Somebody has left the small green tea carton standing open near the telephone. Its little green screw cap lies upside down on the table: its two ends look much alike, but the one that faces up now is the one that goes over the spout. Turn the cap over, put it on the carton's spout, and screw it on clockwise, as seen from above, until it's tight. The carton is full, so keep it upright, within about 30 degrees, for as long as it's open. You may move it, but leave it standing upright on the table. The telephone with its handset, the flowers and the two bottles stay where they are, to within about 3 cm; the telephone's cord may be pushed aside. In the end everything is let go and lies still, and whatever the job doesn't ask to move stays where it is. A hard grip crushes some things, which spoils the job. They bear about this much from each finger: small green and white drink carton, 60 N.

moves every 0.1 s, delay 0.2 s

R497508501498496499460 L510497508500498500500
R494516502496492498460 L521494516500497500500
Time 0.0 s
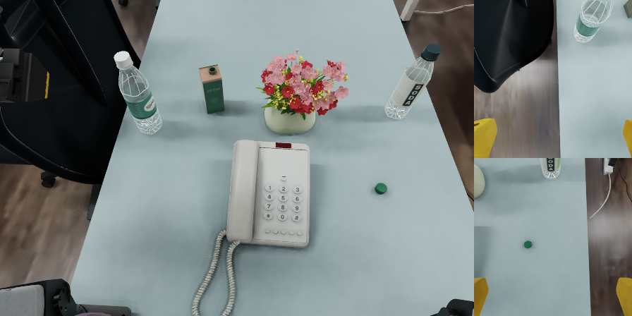C558 R596576319505589545600499491094 L419576328504587548600500492094

R492524503494488498472 L528490524501495500500
R490526505494485497489 L529487526501492500500
R490527506494484496495 L528486526502490500500
R489527506494483496500 L528491526502489500500
R489527506494483496500 L528496527502488500500
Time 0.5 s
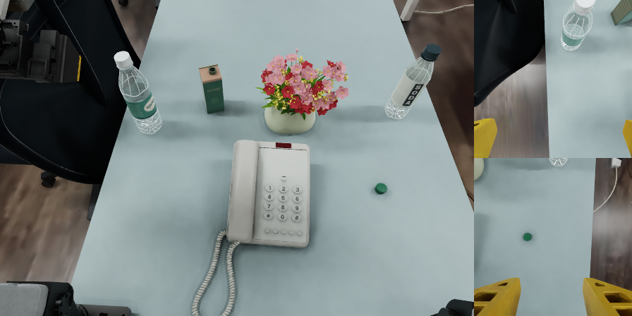C558 R594584319502592539600498500045 L430574335504588547600500491094

R490527506494483496500 L529498527502488500500
R490528506494484496500 L528502527502488500500
R490528505494483496500 L528505527502489500500
R490528505494483496500 L528507527503489500500
R490528505494483496500 L528509529504490500500
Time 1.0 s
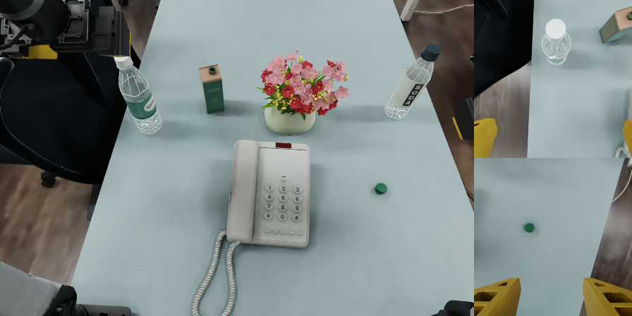C558 R590595321498595530598496520045 L444575345500589546600500500094

R490528505494483496500 L528511529504491500500
R490528504494483496500 L527512528504491500500
R490528504494483496500 L527514527504491500500
R490528504494483496500 L527516527504491500500
R491528504494483496500 L527517527504492500500
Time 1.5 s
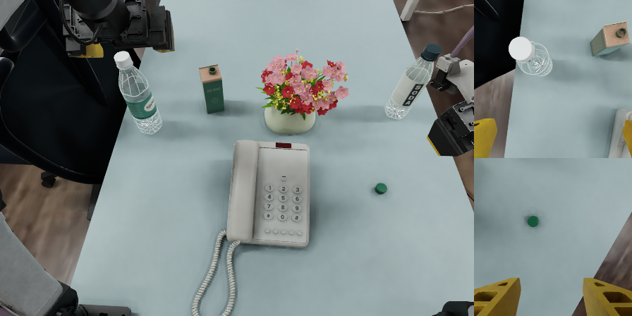C558 R586606322497598521592495539045 L457583355495589546600501508094

R491528504494484496500 L526520526504492500500
R490528504494483496500 L526522525503493500500
R490529503493483497500 L525522524503493500500
R490529503493483497500 L525524524504493500500
R491529503493483497500 L524526523504494500500
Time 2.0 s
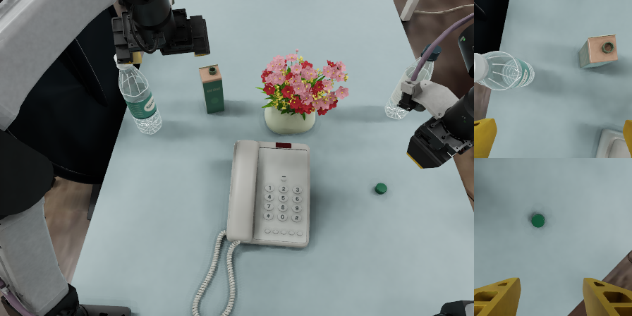C558 R582617324497599512583496556045 L469594364491589545599502515094

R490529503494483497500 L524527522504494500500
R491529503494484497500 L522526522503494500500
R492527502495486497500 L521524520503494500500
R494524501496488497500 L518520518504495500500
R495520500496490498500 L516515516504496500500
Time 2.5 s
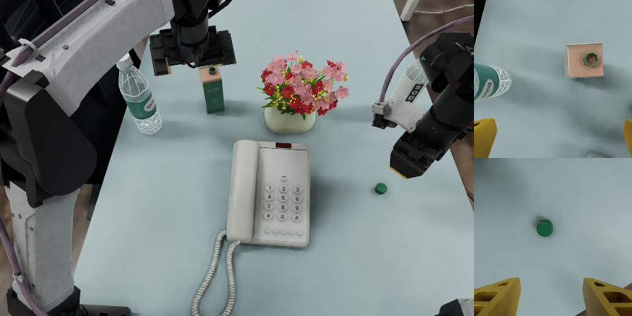C558 R579628325499600502571499570045 L478607372488589545598502521094

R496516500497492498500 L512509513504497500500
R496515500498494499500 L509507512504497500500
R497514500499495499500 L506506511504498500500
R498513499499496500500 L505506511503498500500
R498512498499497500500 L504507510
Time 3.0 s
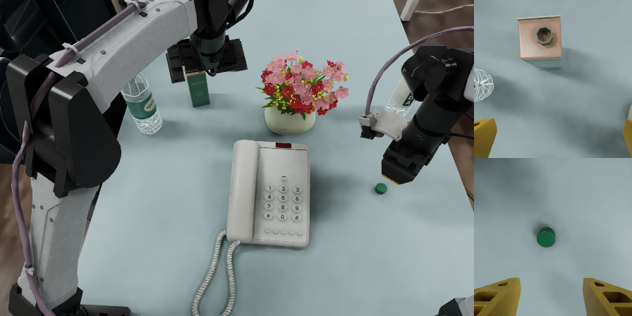C558 R578634326501600499565500576045 L483614376487588545597502525094

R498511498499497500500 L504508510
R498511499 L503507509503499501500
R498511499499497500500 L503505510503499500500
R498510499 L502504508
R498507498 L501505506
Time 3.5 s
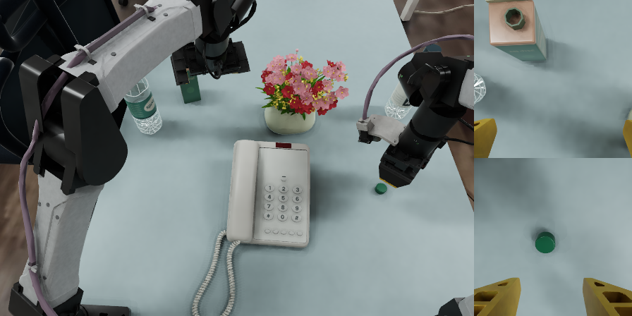C558 R578637326501600499564500577045 L484617378487588546597501525094

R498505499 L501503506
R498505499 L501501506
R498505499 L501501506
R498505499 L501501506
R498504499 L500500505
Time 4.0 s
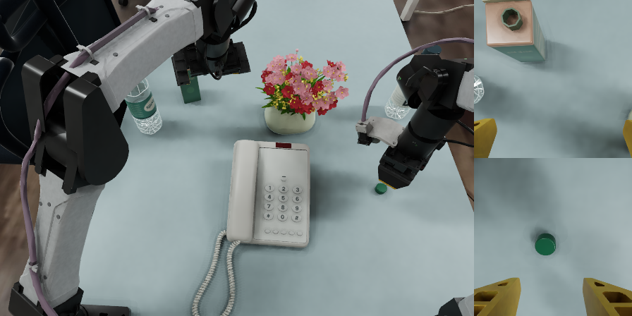C558 R578638326501600499564500577045 L484618378487588546597501525094

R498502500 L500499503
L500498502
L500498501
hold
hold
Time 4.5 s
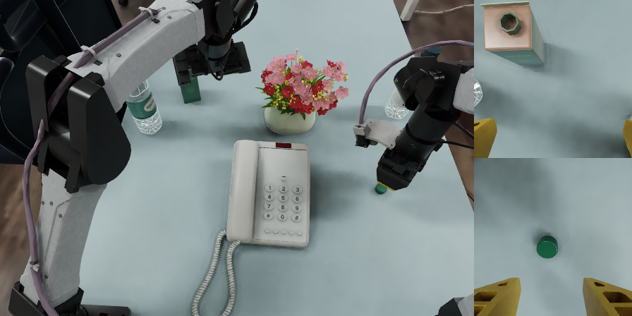C558 R577639325501600498562501578045 L485618379486587547597501526094

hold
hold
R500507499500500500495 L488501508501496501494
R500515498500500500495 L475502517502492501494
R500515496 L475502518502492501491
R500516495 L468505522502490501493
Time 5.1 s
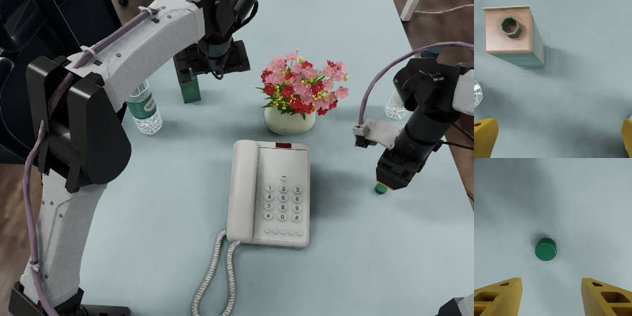C558 R577641326501600499562500578041 L484618380486587548596501527091

R500517497 L467508525502490501500
R500514497 L475507519501492501500
R500512496 L479515518500495501500
R500509499 L484518516
R500507499 L489517513
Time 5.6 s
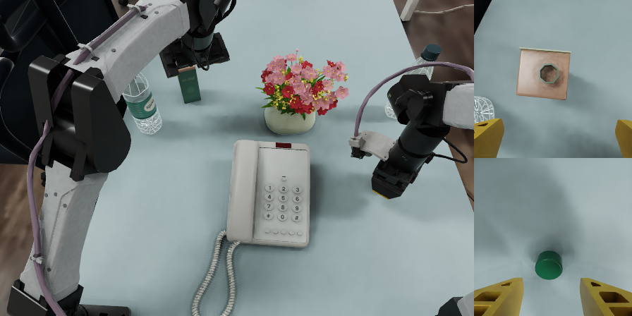C558 R577648324501600498562501578040 L473620389479585548592501538083

R500506499 L489518510
R500504499 L491517509
R500504500 L492517508
R500503500 L492518505497501501500
R500503500 L492518504497501501500
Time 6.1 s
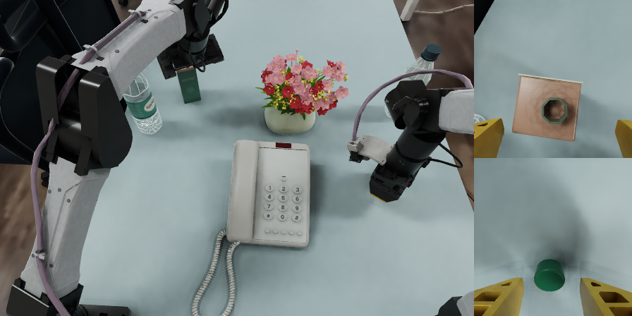C558 R577651324501600498562501578040 L470626395478584549591500541083

L495513502498502501500
R500502500 L495512501497502501500
R500503500 L494515499496502501500
R500504500 L493517500496502501500
R500504499 L493518501496502501500
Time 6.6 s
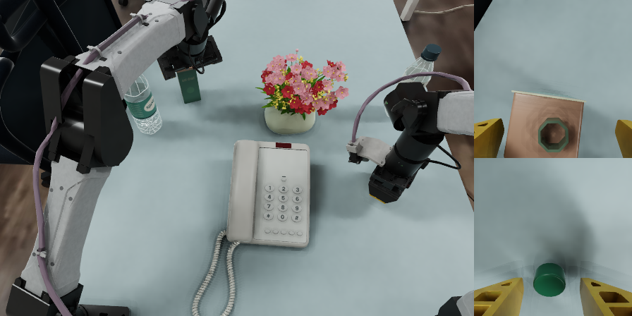C558 R577652324501600498562501578040 L469628397478584550591499541083

R500503499 L494518498495502501500
L495517497495502501500
L497514496496502501500
R500500500500501500494 L497512496496502501494
R500499501500501500494 L496512495495502501494
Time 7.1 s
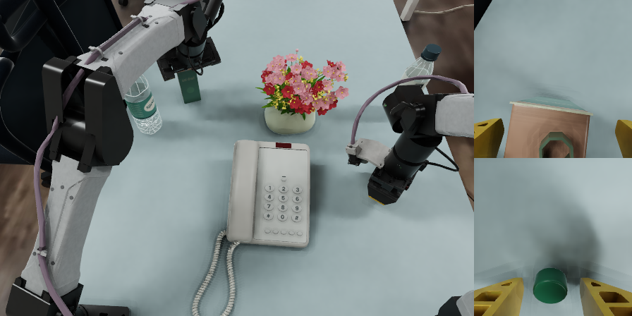C558 R577653324501600498562501578040 L468630399478583550591499541083

R500499500500501500487 L496511496496502501487
R500499501500501500487 L497510496496501501487
R500499501500500500487 L498507497497501500487
R500499501500500500487 L500502498498501500487
R500499501500500500488 L500501498499500500487
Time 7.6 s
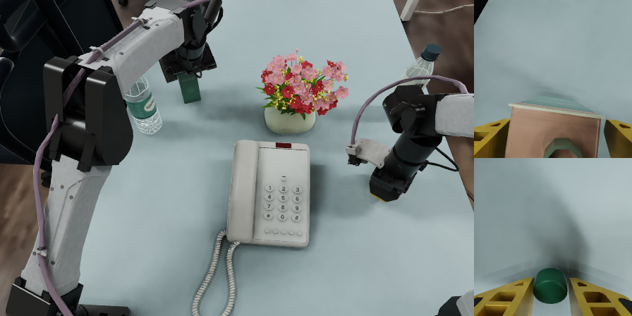C558 R577653324501600498562501578023 L467633398477584549591501541065

R500499501500501500488 L500500499499500500487
R500499501500500500494 L500500500500500500487
R500499501500500500494 L501499500500500499487
R500499501500500500494 L501500500500500500487
R500499501500500500504 L501500500500500500494
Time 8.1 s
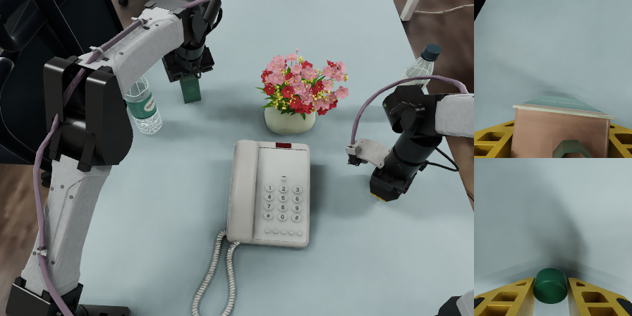C558 R577653324501600498562501578022 L467633398478585548592502540048

L501499500500500500494
R500499502 L501499500500500500494
R500499502 L501499501500500499504
R500499502 L501499501
hold
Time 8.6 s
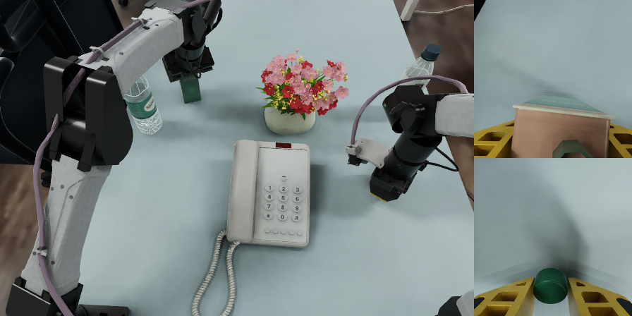C558 R577653324501600498562501578022 L467633398478585548592502540047

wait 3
R500485501502499501500 L504493498
R500471501504497502500 L507487497
R493458502510492506500 L516479491502501500500
R487448505517487509500 L522472486504502500500
R482454505519485511500 L528470476505505500500
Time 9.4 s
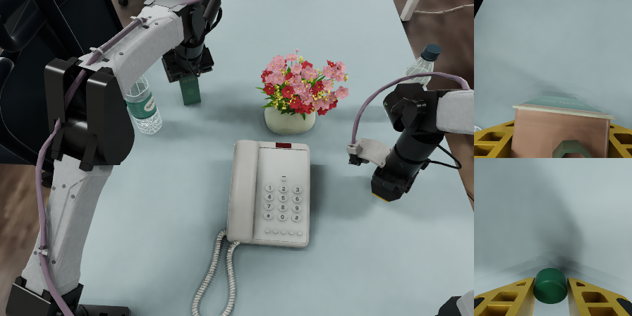C558 R577650323501600496561502579022 L467633396478587544592503540047

R479467500516485511500 L530469466505507499500
R479480493512486510500 L528468465506508498500
R477487490510486510500 L520468464507509498500
R477487490511485511500 L512469463507510498500
R477487492512486511500 L506470461507510499500
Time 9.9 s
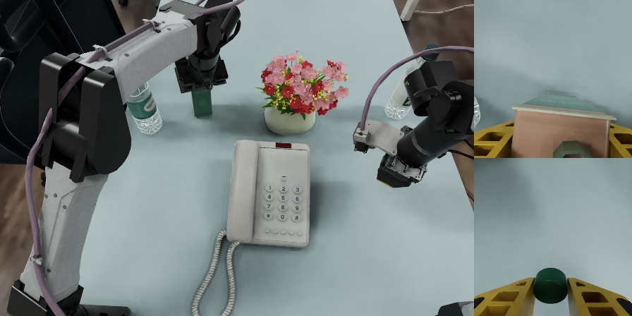C558 R572636325491598516549490586022 L477632384481588544595505531047

R477487491512486511500 L503472461507512499500
R476488491511485510500 L500476459506514499500
R476488490511485510500 L498479458506515500500
R476488490512485510500 L497481458506515500500
R476487490512485511500 L497482458506516499500
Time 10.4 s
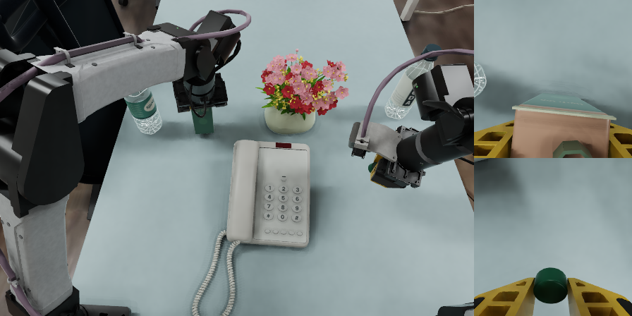C558 R565631324479593529537481591022 L478630368489588547598502518047

R476488490512485511500 L497484459505515499500
R476488489511485511500 L497485459505516499500
R476488488511485510500 L498486458505516499500
R476488489511485510500 L498487459505516499500
R482492490508489508500 L500487474506511499500
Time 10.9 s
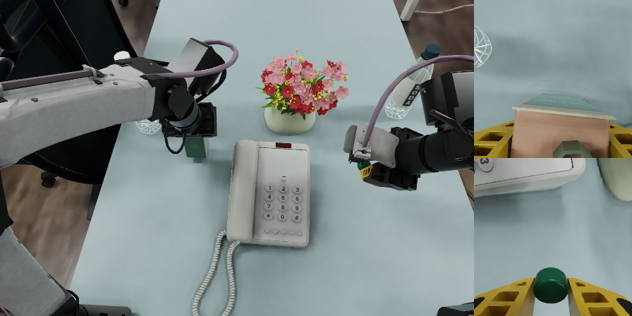C558 R558626323465585538526469592022 L475630350499588548600502500047

R482492489508489508500 L500491479506510499500
R481491489509488508500 L499495481506508499500
R481490489510488509500 L498497478505508499500
R483492490508489508500 L500494484505507499500
R484493489507489507500 L501495491505505498500
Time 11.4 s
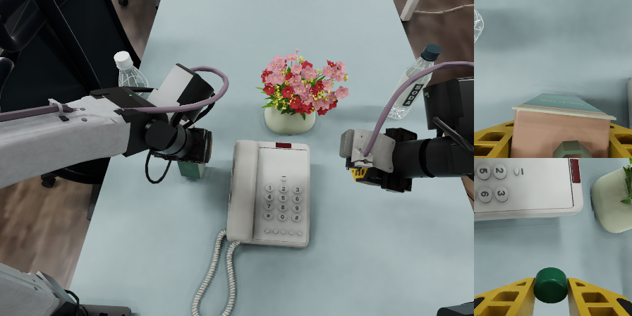C558 R552622322454577543517460590022 L473631338505588548599501486047

R485494489506490507500 L502497497505504498500
R486494490506491506500 L502499498505502499500
R487494490506491506500 L501499499505502499500
R489496490505493505500 L501498500505501499500
R490496490505493505500 L500500499505501500500
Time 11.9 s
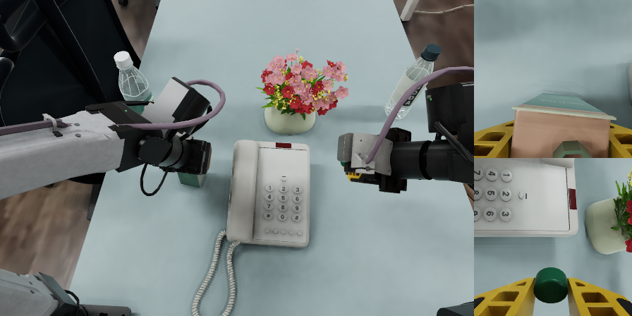C558 R548620322445571545512453588022 L473633335508587548598501482047

R489495490505492506500 L499502498504501500500
R490496490505493505500 L499503498503501500500
R492497490503494504500 L498502497
R494499490502495503500 L498502497
R495499492502496503500 L498502497
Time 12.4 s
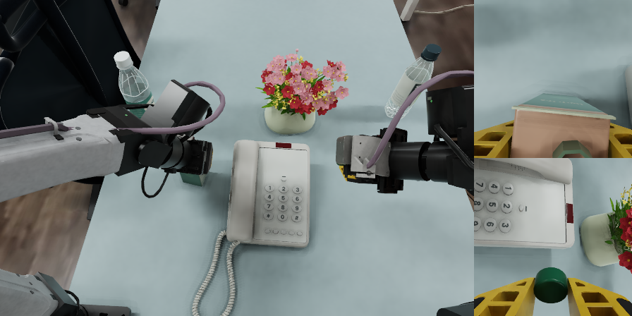C558 R546618321441567546509449586022 L474633336510586550598500482047

R496499492502497503500 L498502497
R496500492501497503500 L498502497
R497500493501497502500 L498502497
R497500496 L498502497
R499500498 L498502497
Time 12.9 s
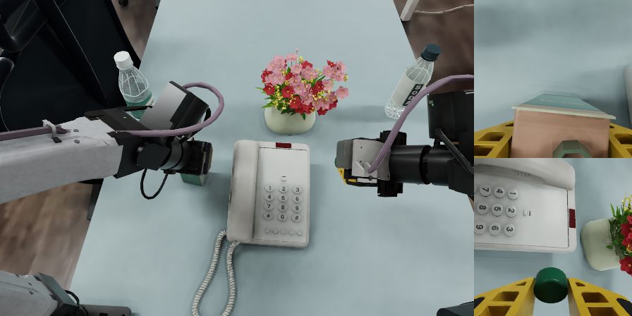C558 R545618320439565545508448585022 L474633335510585551598499481047

L498502497
L498502497
L499502498
L498502498
L498502498
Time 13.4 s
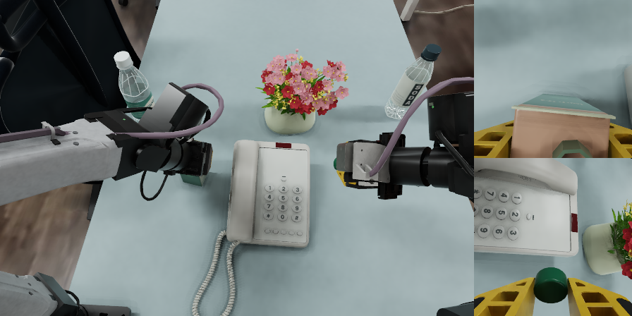C558 R544618319437564544507448585022 L474633335510585552598499481047

L498502498
L499502498
L499502499
L499502499499500501530
L499502499499500501530
L501499501500500500516
L503495504
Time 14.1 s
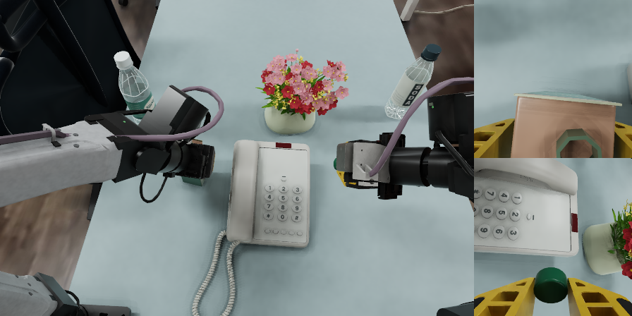C558 R544618319437564544507448585022 L473635334509586551598501481068

L503495504
L503495504
R497498500502498502500 L502482500
R493495499504496503500 L502469496
R487492497507493505500 L503456495503500498500
R484489495509490507500 L505446498506499496500
R480488492509488507500 L510451501508503489500
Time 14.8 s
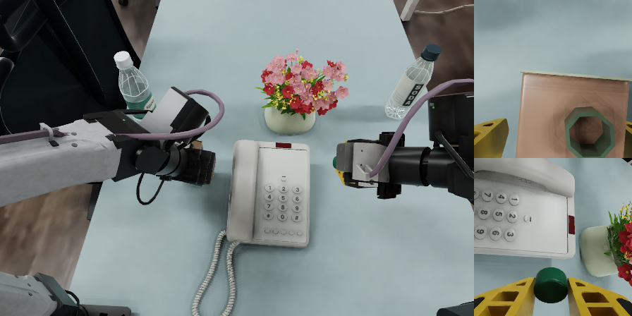C558 R544617320436561546506445583022 L471633331506588547598504480076

R479488491509486508500 L514459504509507483500
R478488491510486508500 L518467502509512479500
R478488491509486508500 L518474498507515479500
R478489489509486508500 L516483492505518481500
R479488490509486508500 L518484491505519481500
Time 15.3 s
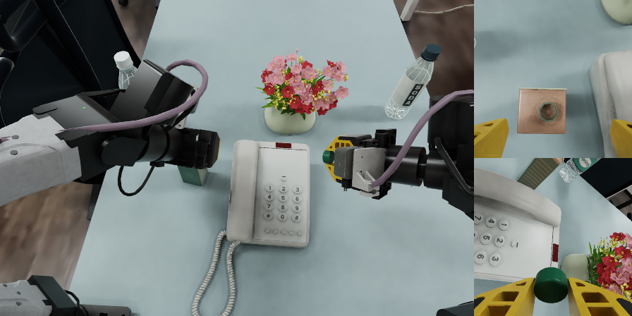C558 R537612319425548545501432573022 L477617332525580555596490472076

R479490489508486507500 L519484490505520481494
R479491490508486507500 L520483489506521481494
R479493491507486507500 L519484487506521481487
R480496491506486507500 L519484486507522481487
R480497490506486506500 L519484484507522482487
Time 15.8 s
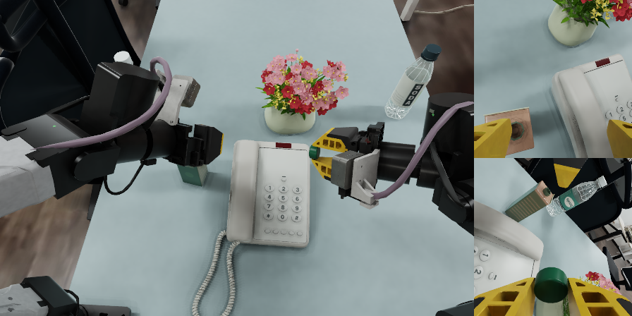C558 R530605318414531540498419559022 L483610331554564555583471452068

R480496490506486506500 L518485483507522482487
R480496491506486506500 L517485481506522483489
R481497491505487506500 L515486480506522483494
R481498491504487506500 L514486479506523484500
R481498491504487506500 L512489478506523485500
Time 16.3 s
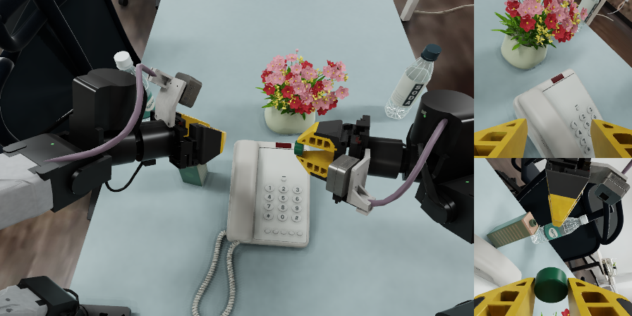C558 R523599316406516529498410543022 L490605329579542545561461430046

R481498492503487505500 L511493478505522487500
R481499492503487505500 L510495477504522488500
R482498494502488505500 L509494477505522489500
R484497495501489504500 L507494477505522489500
R489499498498493502500 L506494476506523489500
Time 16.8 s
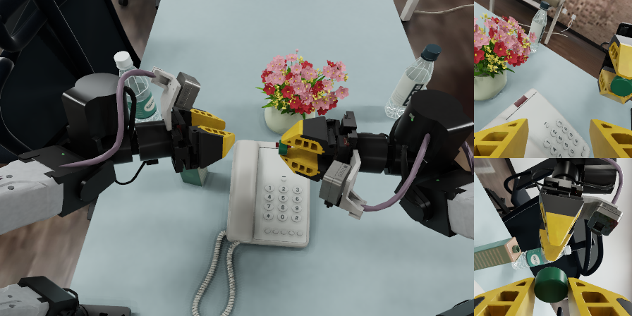C558 R516596314401504515501404527022 L496599324594520528533462414045

R493498500497496501500 L505496475505523490500
R495497503497498501500 L502500479501517494500
R495497504 L500502481500515496500
R495498504 L500499483502514496500
R495498504 L499501486501511497500
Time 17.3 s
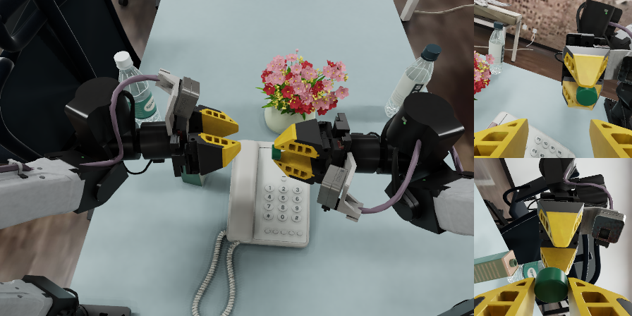C558 R514596312400501508501403526022 L500595319600504506507471405045

R496497504 L500503490499508499500
R498498503 L503503492498505500500
R499499502 L505502494498503500500
L507500496
L507499497
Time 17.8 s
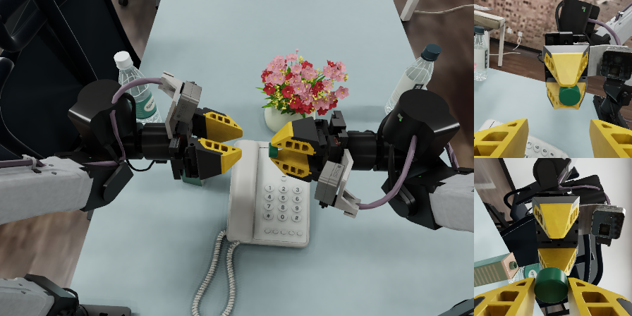C558 R513595313400501507501404528022 L501595316600501497497473404045

L504498499
L502496501
L501496501
L501496501
L501496501
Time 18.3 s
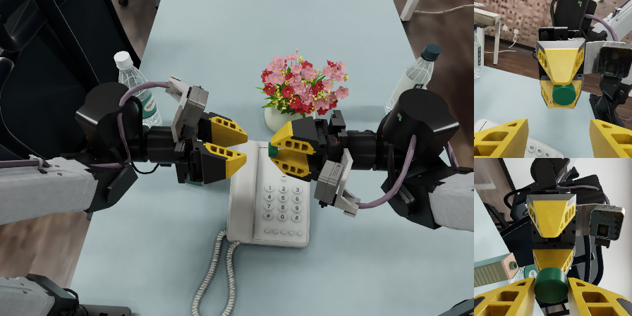C558 R513595313400501507501404528022 L502596315600501495495472404045

L501497501
L501497501
L501497501
L500497501
L500497501
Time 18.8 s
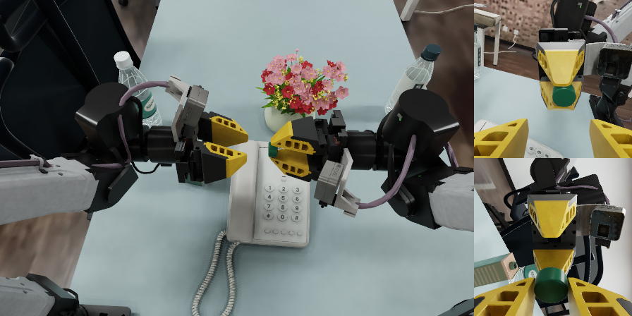C558 R513595313400501507501404528022 L503596315600501495495472404045

L500498500
hold
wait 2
L506500498500500500494
L510500495500500500494
L509501496
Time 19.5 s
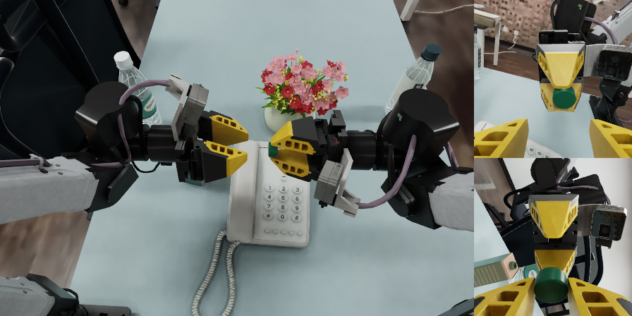C558 R513595313400501507501404528022 L503595315600500495495472404043

L509502499
L509502500
L509502499
L506501500
L506501501
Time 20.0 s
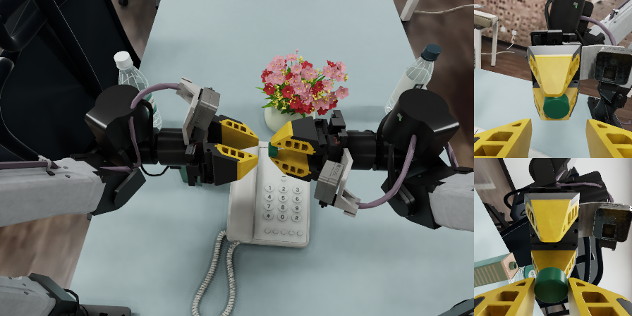C558 R513595313400501507501404528022 L507595313600500494494472404040

L508502502
L509502501
L506502501
L503501501
L501501502
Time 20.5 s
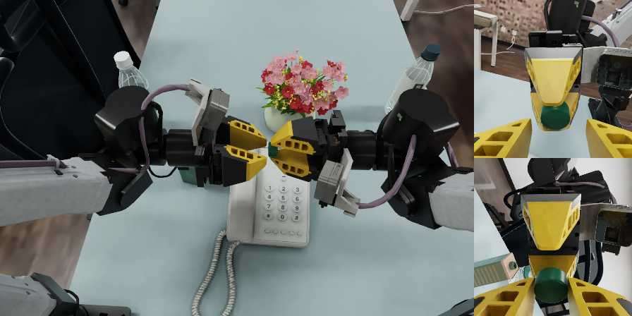C558 R513595313400501507501404528022 L510595312600500494495472404040

L501501501
hold
hold
hold
hold
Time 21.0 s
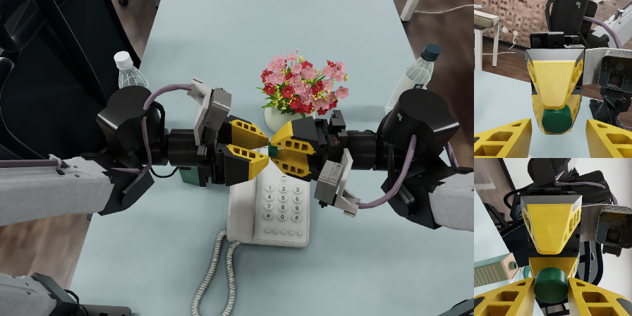C558 R513595313400501507501404528022 L510595313600500495495472404040

L502501500
L503501500
L504501500
L504500500
L502500501500500500492
L501499501500500500492
L500499501500500500484
L500500500500500500484
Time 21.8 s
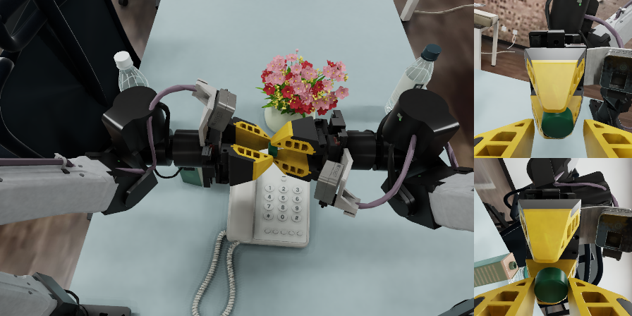C558 R513595313400501507501404528022 L512596313600501495495472404034

L500500500500500500484
L500500500500500500486
L499500500500500500492
L500500500500500500492
L500501500500500500492
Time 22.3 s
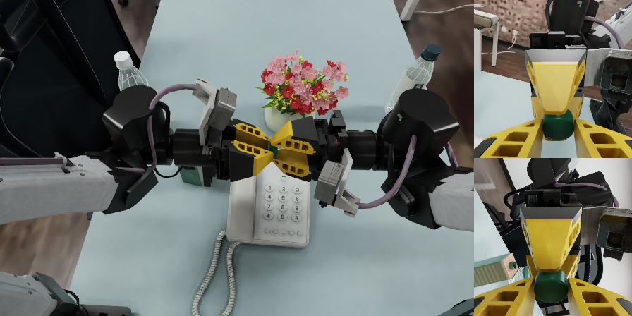C558 R513595313400501507501404528022 L512596313600500495495472404022

hold
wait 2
R500500500500500500521
R500500500500500500521
R500500500500500500511
hold
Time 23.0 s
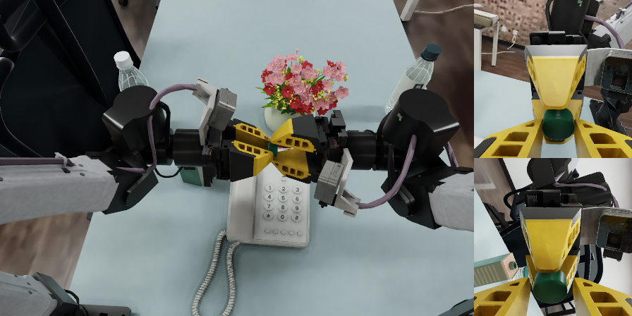C558 R513595313400501507501404528036 L512596313600501495495472404022

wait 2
R512500500 L487500500
R525500499 L474500501
R517503497503506497540 L475502504495494502490
R503506491506511495540 L481503504490490505490
R493510487511515492521 L489506505486486507490
R492515492513519490500 L491507511486481507490
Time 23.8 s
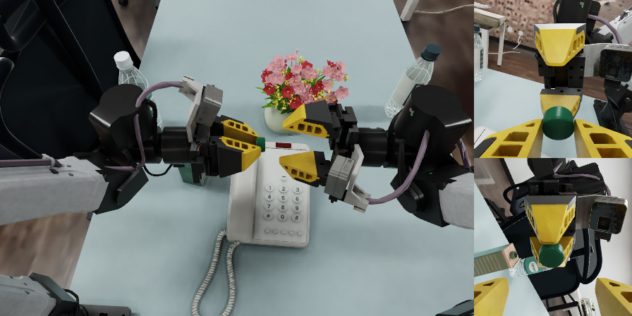C558 R516595314401502511501404528072 L507596315600502499499469405022

R496518496514521489500 L492508514485479506490
R498519498516522488500 L492509514484477506490
R501520498516521487500 L492510514484477506490
R503520499515521486500 L492508515484476505490
R505520501515520486500 L492506516484476504490
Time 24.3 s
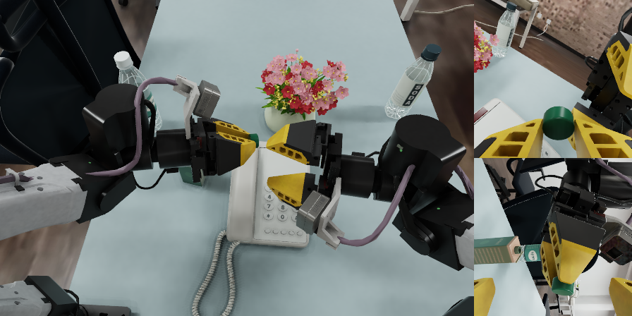C558 R511598307404511527493401512084 L505598318597514519523453415022

R506520502514520486500 L493502517484475504490
R507520504513520486500 L493495519485475503490
R507520505511519485500 L494488521487476502490
R507520508510519484500 L494484521487476502490
R506520509509519484500 L494484520486477503490
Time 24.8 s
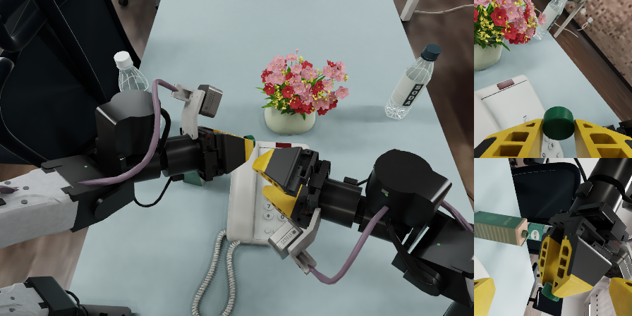C558 R508603304413518546478403497084 L503603322586531540550439438022

R504518511508519484500 L493484519486477503490
R502518513506520483500 L493484519486478504490
R498513516506520483500 L492488517485479505490
R496507517507519484500 L491490515484479506490
R494507516507519484500 L490489513484480506490
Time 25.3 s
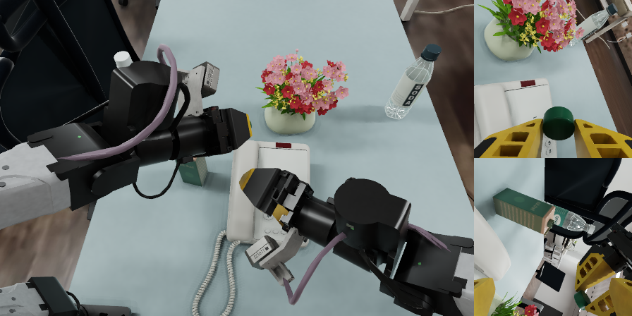C558 R505611304428531562456410494084 L501600328570549552569435468022

R493508514507518483500 L489488512485480506490
R491507513508518483500 L487490510485480505490
R490506513508517483500 L486492508485480505490
R488506513508516482500 L484495506484480505490
R487505513508515482500 L483496506485480505490
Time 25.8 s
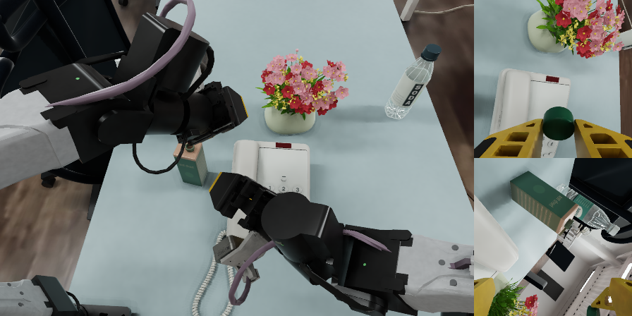C558 R498616307448541575436423497084 L497598331549570552581442501022

R486504512508513482500 L482500505485480504490
R485503512508512482500 L481502505485479504490
R484503513508511482500 L479507506485477503490
R483503513507510482500 L479509507485477502490
R484503514506509482500 L478512506485476502490
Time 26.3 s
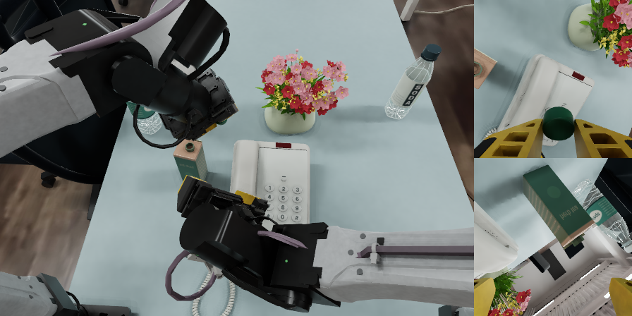C558 R489621310470547583418443502084 L491598330530586542583455532022

R484503515506509482500 L479514505485476502490
R485502517506509482500 L481516504485477502490
R486503517506508482500 L481517503484477502490
R487503517506509482500 L482516502484477502490
R489503516506509483500 L485515501484479502490
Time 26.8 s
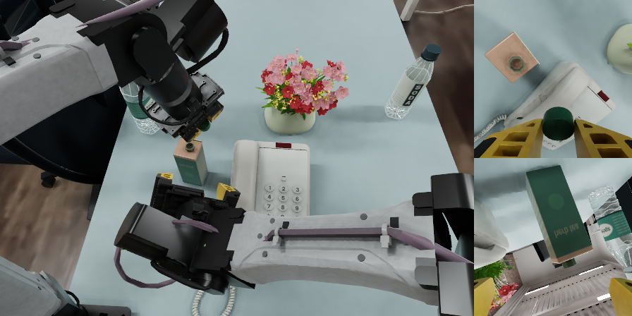C558 R480624316491549587405469508084 L484604332515595529572470562022

R493501513506507489500 L490510501488484501490
R495500511507507492500 L492508500489486501490
R498499510507506491500 L492507499490488501490
R497501510508506492500 L492507499490489501490
R499503508507506492500 L492507499490490502490
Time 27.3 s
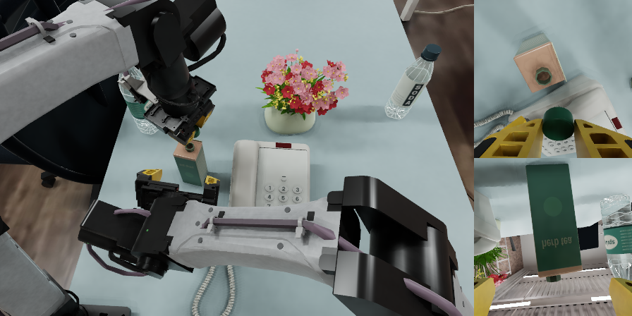C558 R474626320507546588401489513084 L479610333505599515558485580022

R501501506506505494500 L494504499493492501490
R499500505507504494500 L494503499493492501490
R498500505508504493500 L493503498491492502490
R498501505508504493500 L492504498491492503490
R500502503507503495500 L495504499493494501490
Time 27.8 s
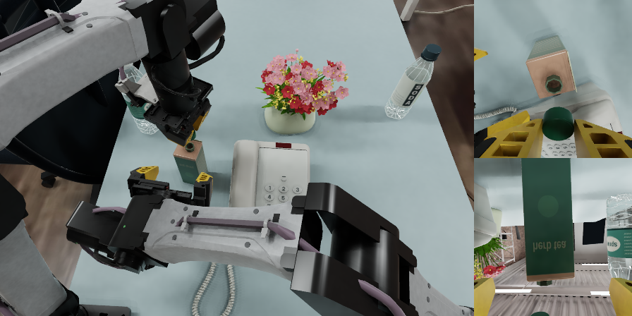C558 R472627322514541590402497517084 L477612333501600506550494586022

R502500502506503497500 L496502498496496500490
R503497502504502498500 L497500498497497500490
R503498502504502499500 L497500498497497500490
R503500501503501498500 L497500498497497500490
R503500501503501498500 L497500497497498500490
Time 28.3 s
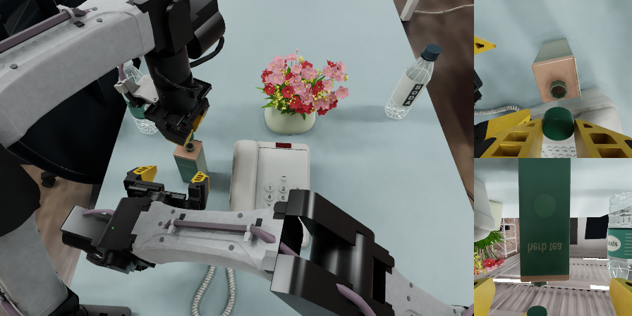C558 R471628323518537591402501519084 L476613333499600502547499589022

R503501501502501498500 L497501498
R502501501
hold
hold
hold
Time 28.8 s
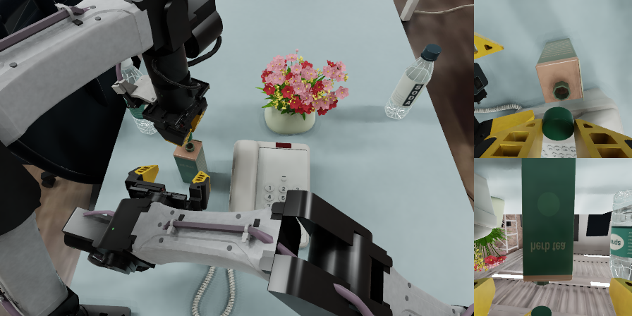C558 R471628323520534592402502520084 L475613333499600500545501589022

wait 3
R503505508500502500500
R505509514500505500500
R505510515500505500500
R507511517500505501500
R507508517500505501500
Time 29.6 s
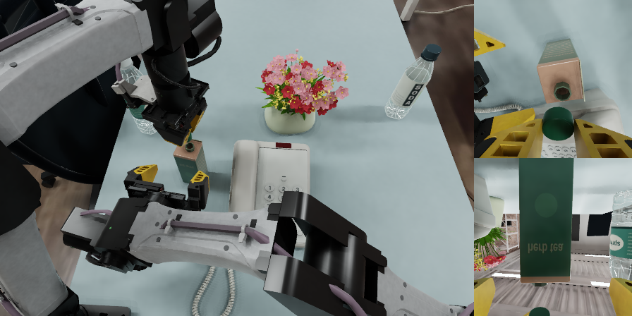C558 R471629324521534592402502521084 L475613333498600499545501589022

R506505516500504501500
R505505513500504501500
R505505510500503500500
R505506510
R505506510
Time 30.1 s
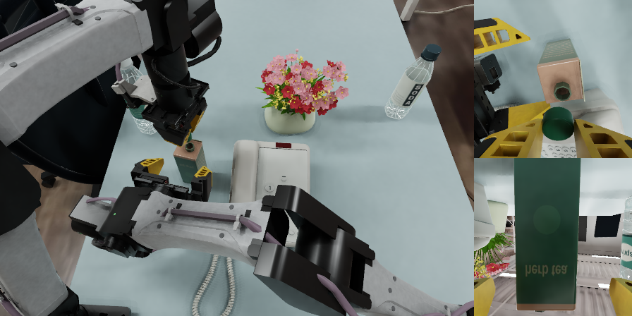C558 R472632329525534591403502526084 L475613333498600499545501589022

R506506511
R507507511
R508508508499501497500
R508507505499500496500
R507506503499500496494
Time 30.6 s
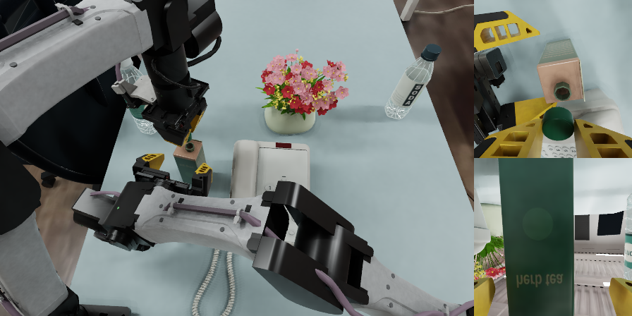C558 R472632332525534591404498528084 L475613333498600499545501589022

R507506502498500496494
R506503503499500497487
R506503503499500497487
R506503503499501497487
R504499502499501499487
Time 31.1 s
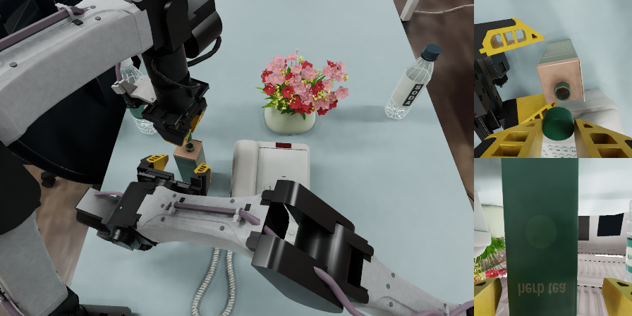C558 R473634332526534591404500527070 L475613333498600499545501589022

R501498501500500501487
R499498500500500501487
R500498499500500500487
R499497500500500501487
R499497500500500501487
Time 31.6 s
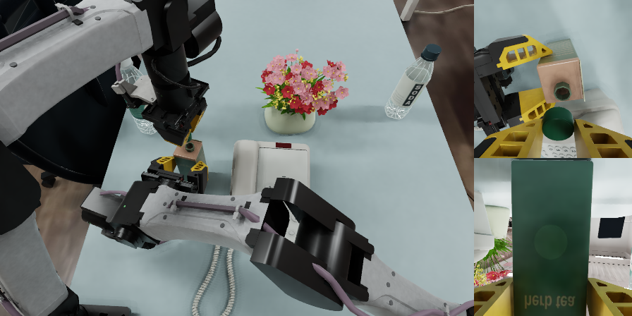C558 R474635333527534590404502528047 L475613333498600499545501589022

R499497500500500501487
R499497500500500501494
R499497500500500501494
R499497500500500501494
R499497500500500501504
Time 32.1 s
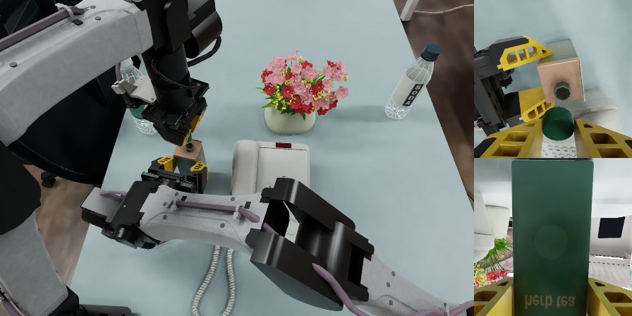C558 R474635333527534590404502528045 L475613333498600499545501589022

R499497500
R499497500
R498497500
R498497500
R499497500
R499498500
hold
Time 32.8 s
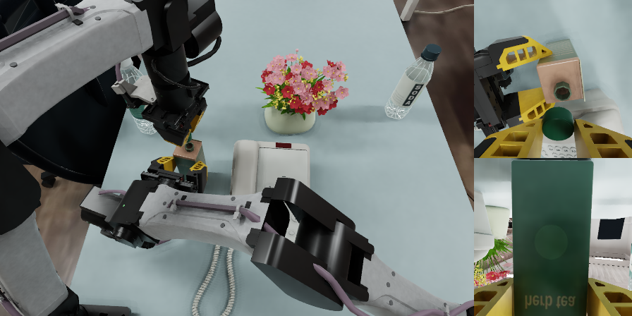C558 R474635333527535590404503528045 L475613333498600499545501589022

R500498501 L500504501
R500498501 L500508503
L500509504
L501506505
L502506505
L503507505
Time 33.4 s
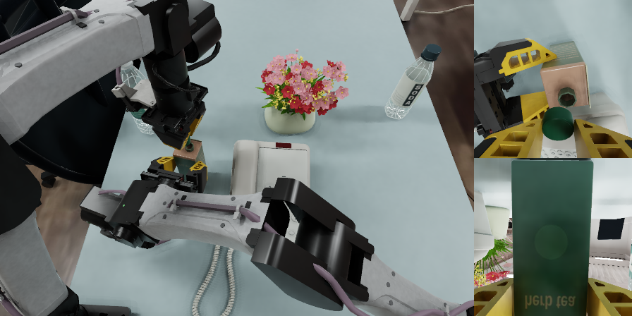C558 R474635333527535590404503528045 L474615332497600497544504590022

L502508505501500498490
L502508506
L502506505
L502503504
L503501503
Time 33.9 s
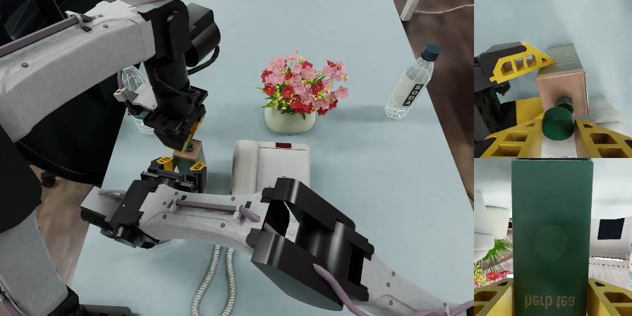C558 R474635333527535590404503528045 L474618333498600497543503590022

L503500504
L503500504
L503500504
L502500503
L501500502
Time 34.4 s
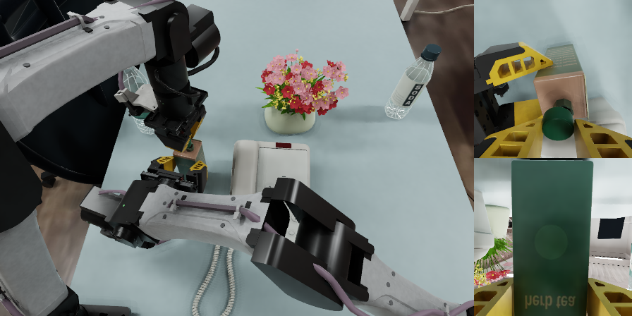C558 R474635333527534590404503528045 L474618333498600498543503590022

hold
hold
hold
L501501501
L502503501
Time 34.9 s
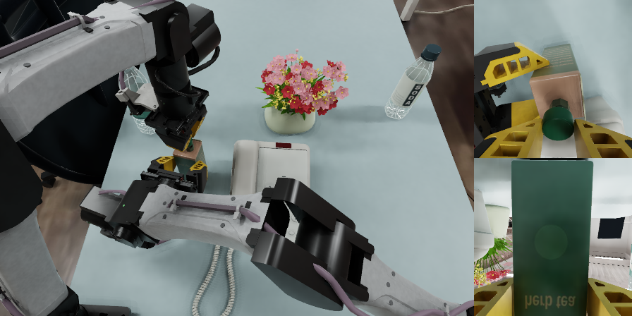C558 R474634333527534590404503528045 L475618334499600498544502590022

L502505500
L501506499
L500507498
L500507498
L500508498
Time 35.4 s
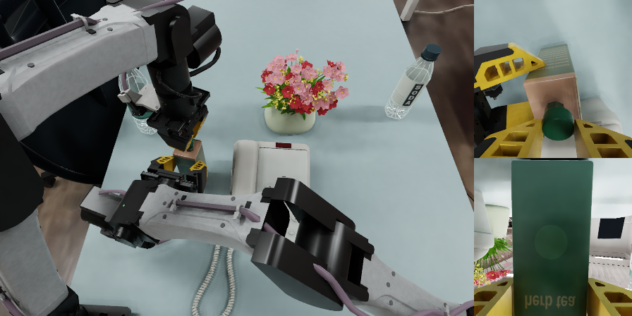C558 R474634333527534590404503528045 L475620334499600499544501590022

L500509499
L499506499
L499507499
L499509499
L499509499
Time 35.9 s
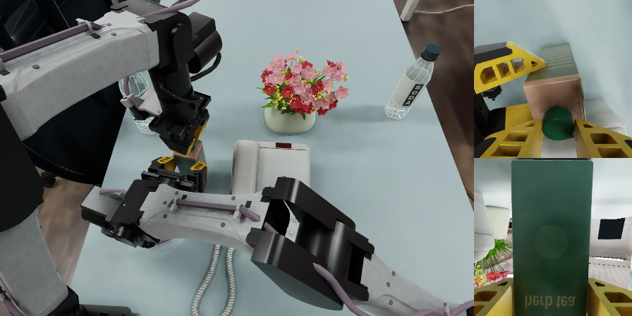C558 R475635333527534590404503528045 L476622334500600498544502590022

L499509499
L499509499
L499509499499523502490
L499509499500546502490
L499509499500565502490
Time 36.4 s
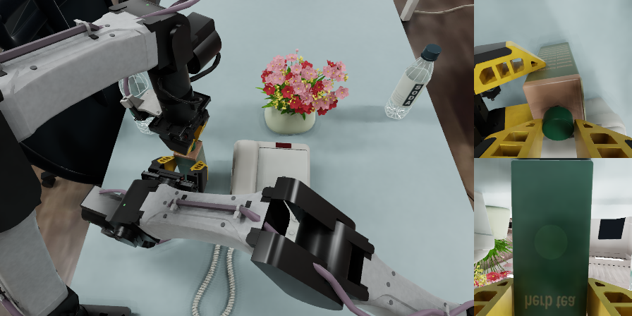C558 R475635333527534590404502528045 L476622334501600499546501589022

L499509499500574502490
L499509499500578502490
L499508500501580502490
L501507499501567502490
L502505499501553501490
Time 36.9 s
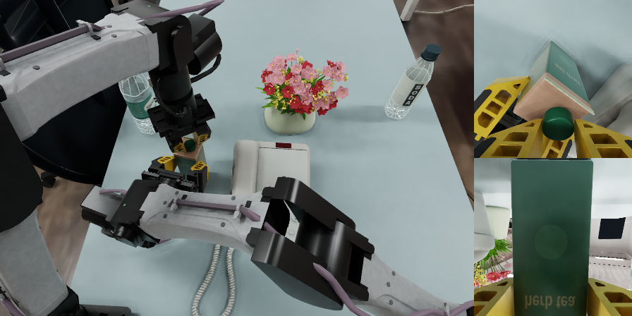C558 R475635333527534590404502528045 L475623334501600498595500532022

L501505500501556502490
L501505500501565501490
L501505500501575501490
L501505500501579501490
L501505500501582501490
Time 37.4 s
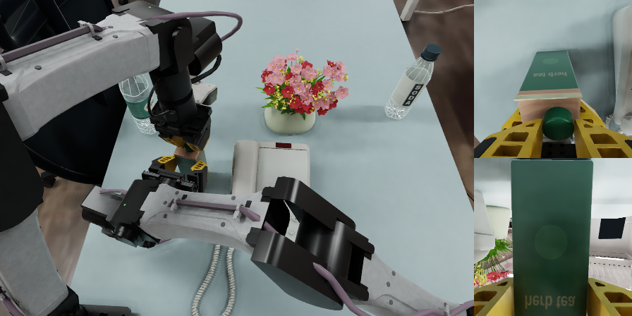C558 R475635333527534590404503528046 L475623334502600498591498459022

L501505500501583501490
L501505500501585501490
L500500500500500500490
L500500500500500500490
L500500500500495500490
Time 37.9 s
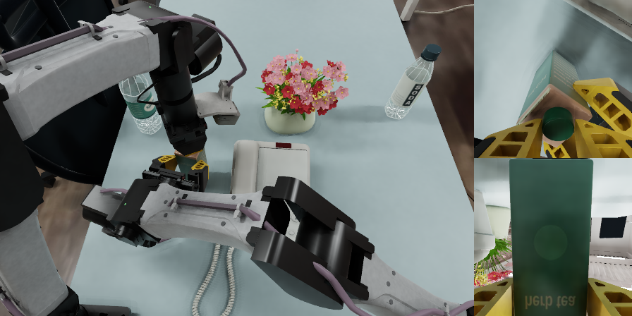C558 R475635333528534590404502529046 L476623335503600499533498406022

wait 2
L501500499500504500490
L501499499500508500490
L501498499500512500490
L501497499501514500490
L501497499501511500490
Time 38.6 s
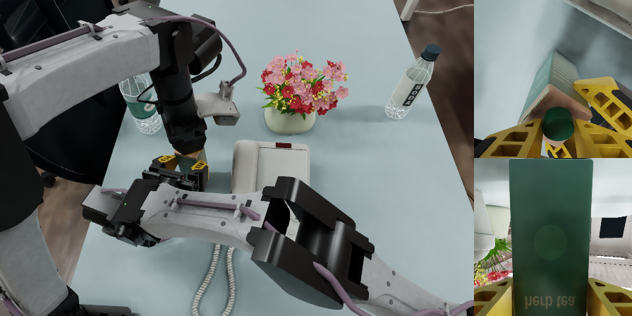C558 R475635333528534590404502529046 L476623335503600499532498405022

L501497499500510500490
L501497499500510500490
L501497500501510500490
L502497500501510500490
L501498499501510501490
L501498500501509500490
L501498501501508500490
L500498501501508500490
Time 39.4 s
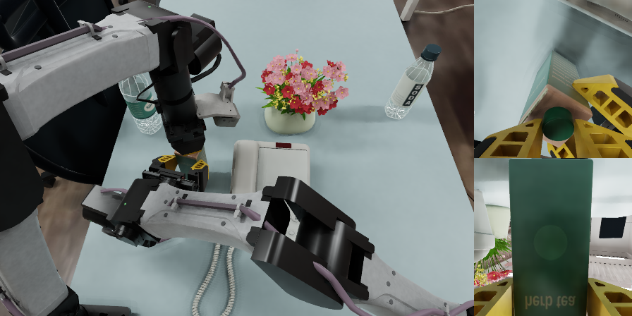C558 R475635333528534590404502529046 L476623335503600499529498404022

L500498501501506500490
L500498501501504500490
L500498501
hold
hold
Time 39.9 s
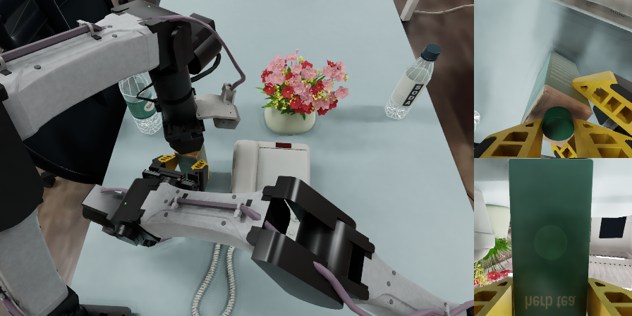C558 R475634334528534590404502529046 L476623335503600499522498403022

hold
hold
hold
L501499500500499500515
L501499500500499500515
L501499500500496500510
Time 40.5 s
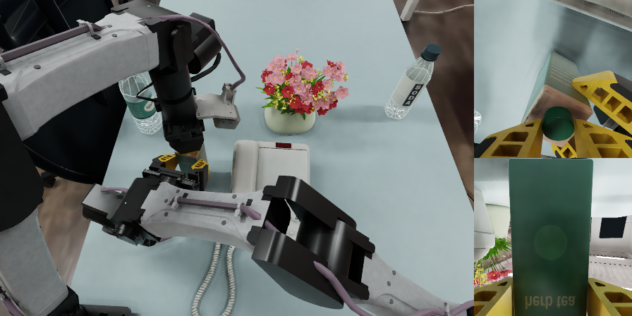C558 R475634334528534590404503529046 L476623336503600499520498402024

L501500499500493500500
L501500499499493500500
L501500499499493500500
R499500499501501502539 L501494499500494500500
R499500499501501502539 L501489500500496500500
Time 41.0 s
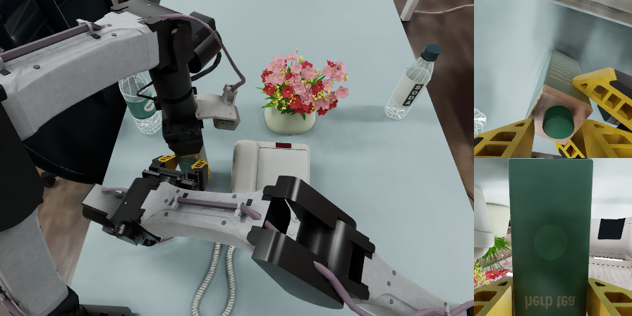C558 R475634334528534590404504528046 L476622336503600499518499402035

R500502499501500502520 L500479499502497498500
R501505499 L500472500504497497500
R501503493 L497467496508494493500
R500502488499498497500 L496461494514492489500
R497496481499496498500 L493458490517491486500
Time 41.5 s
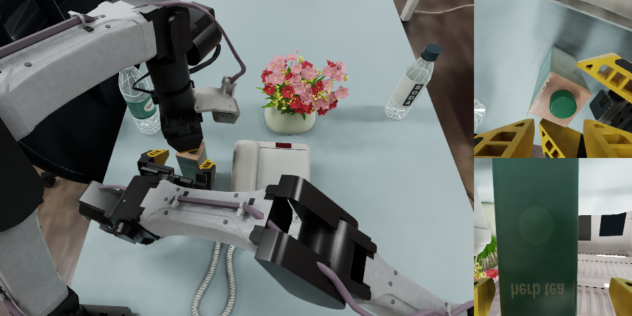C558 R474632334527534590404500529083 L475617335503600499522499402035

R496490477499495499500 L492463488516490486500
R498483474499493499500 L492474488512490489500
R500481474499491498500 L493481489509491490500
R501487481499492498500 L495491493505493494500
R502494488499494495500 L496498495502496497500
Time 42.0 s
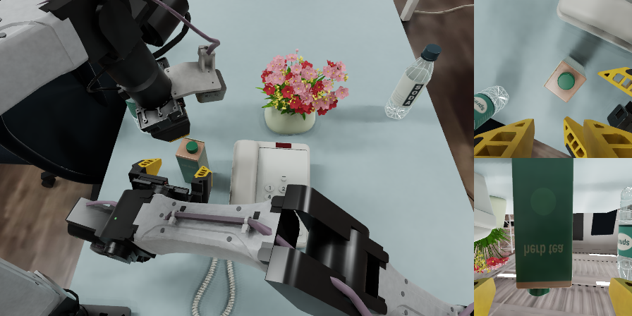C558 R472627325521534592403499522083 L474601332518595523533517407035

R503502492498496494500 L498503497
R503507494498496494500 L498504497
R502506493498496495500 L498503498
R501503493498496495500 L498503498
R501504495498497496500 L498501498
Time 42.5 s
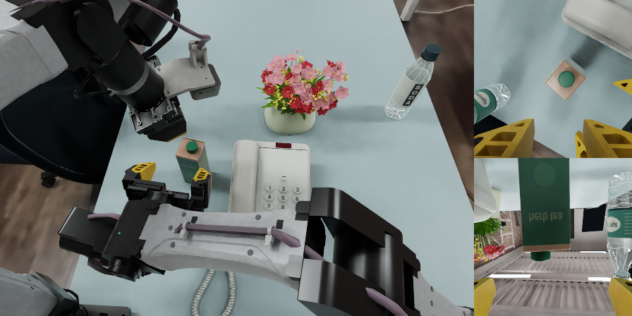C558 R472621321515533593401498516083 L473599331521594527537518409035

R501507497498498496500
R501509499498499496500
R501510499498499496500
R501510499498499496500
R501510499498499497500
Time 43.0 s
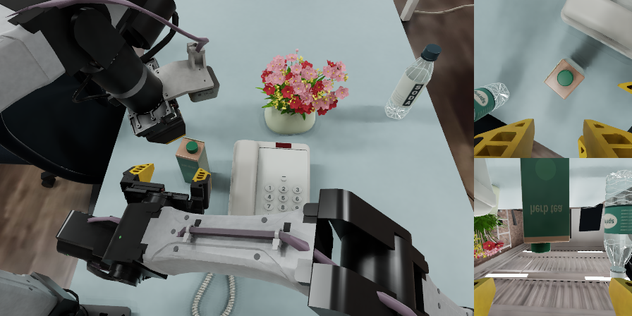C558 R472620320513533594401499514083 L473599331521594527537518409035

R501510499498499496500
R501510499498499497500
R500508499498499498500
R500508499
R499505500
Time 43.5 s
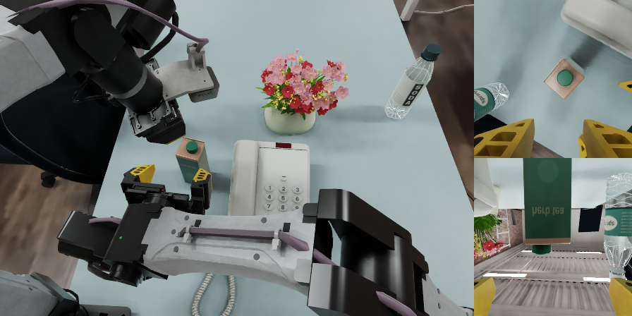C558 R473620319513533593401501514083 L473599331521594527537518409035

R499504500
R499503500
R500502500
R500502500
hold
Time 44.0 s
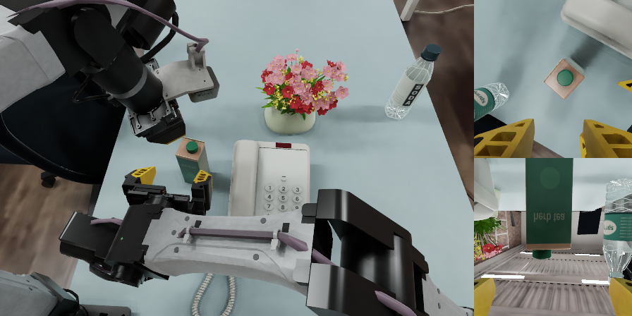C558 R473621319513534593401502513083 L473599331521594527537518409035

hold
hold
hold
hold
hold
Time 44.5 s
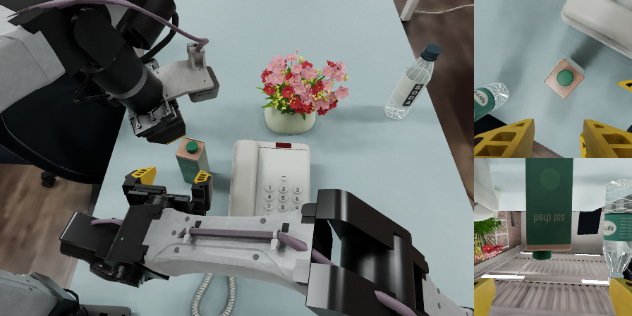C558 R473622319513534593401502513083 L473599331521594527537518409035

hold
hold
hold
hold
hold
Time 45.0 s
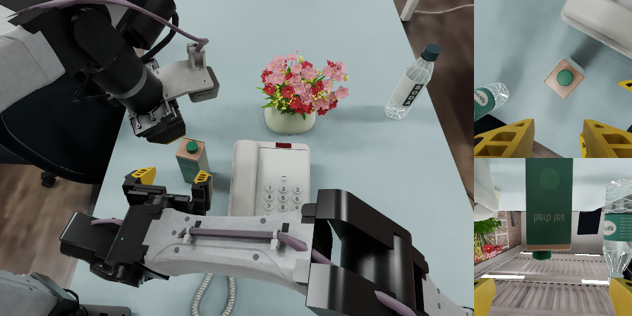C558 R473622319513534593401502513083 L473599331521594527537518409035

hold
hold
hold
hold
hold
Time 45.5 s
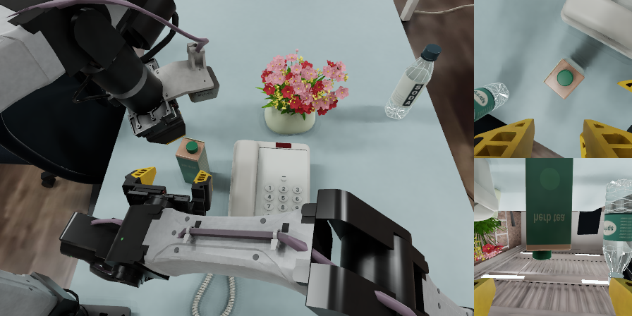C558 R473622319513534593401502513083 L473599331521594527537518409035

done
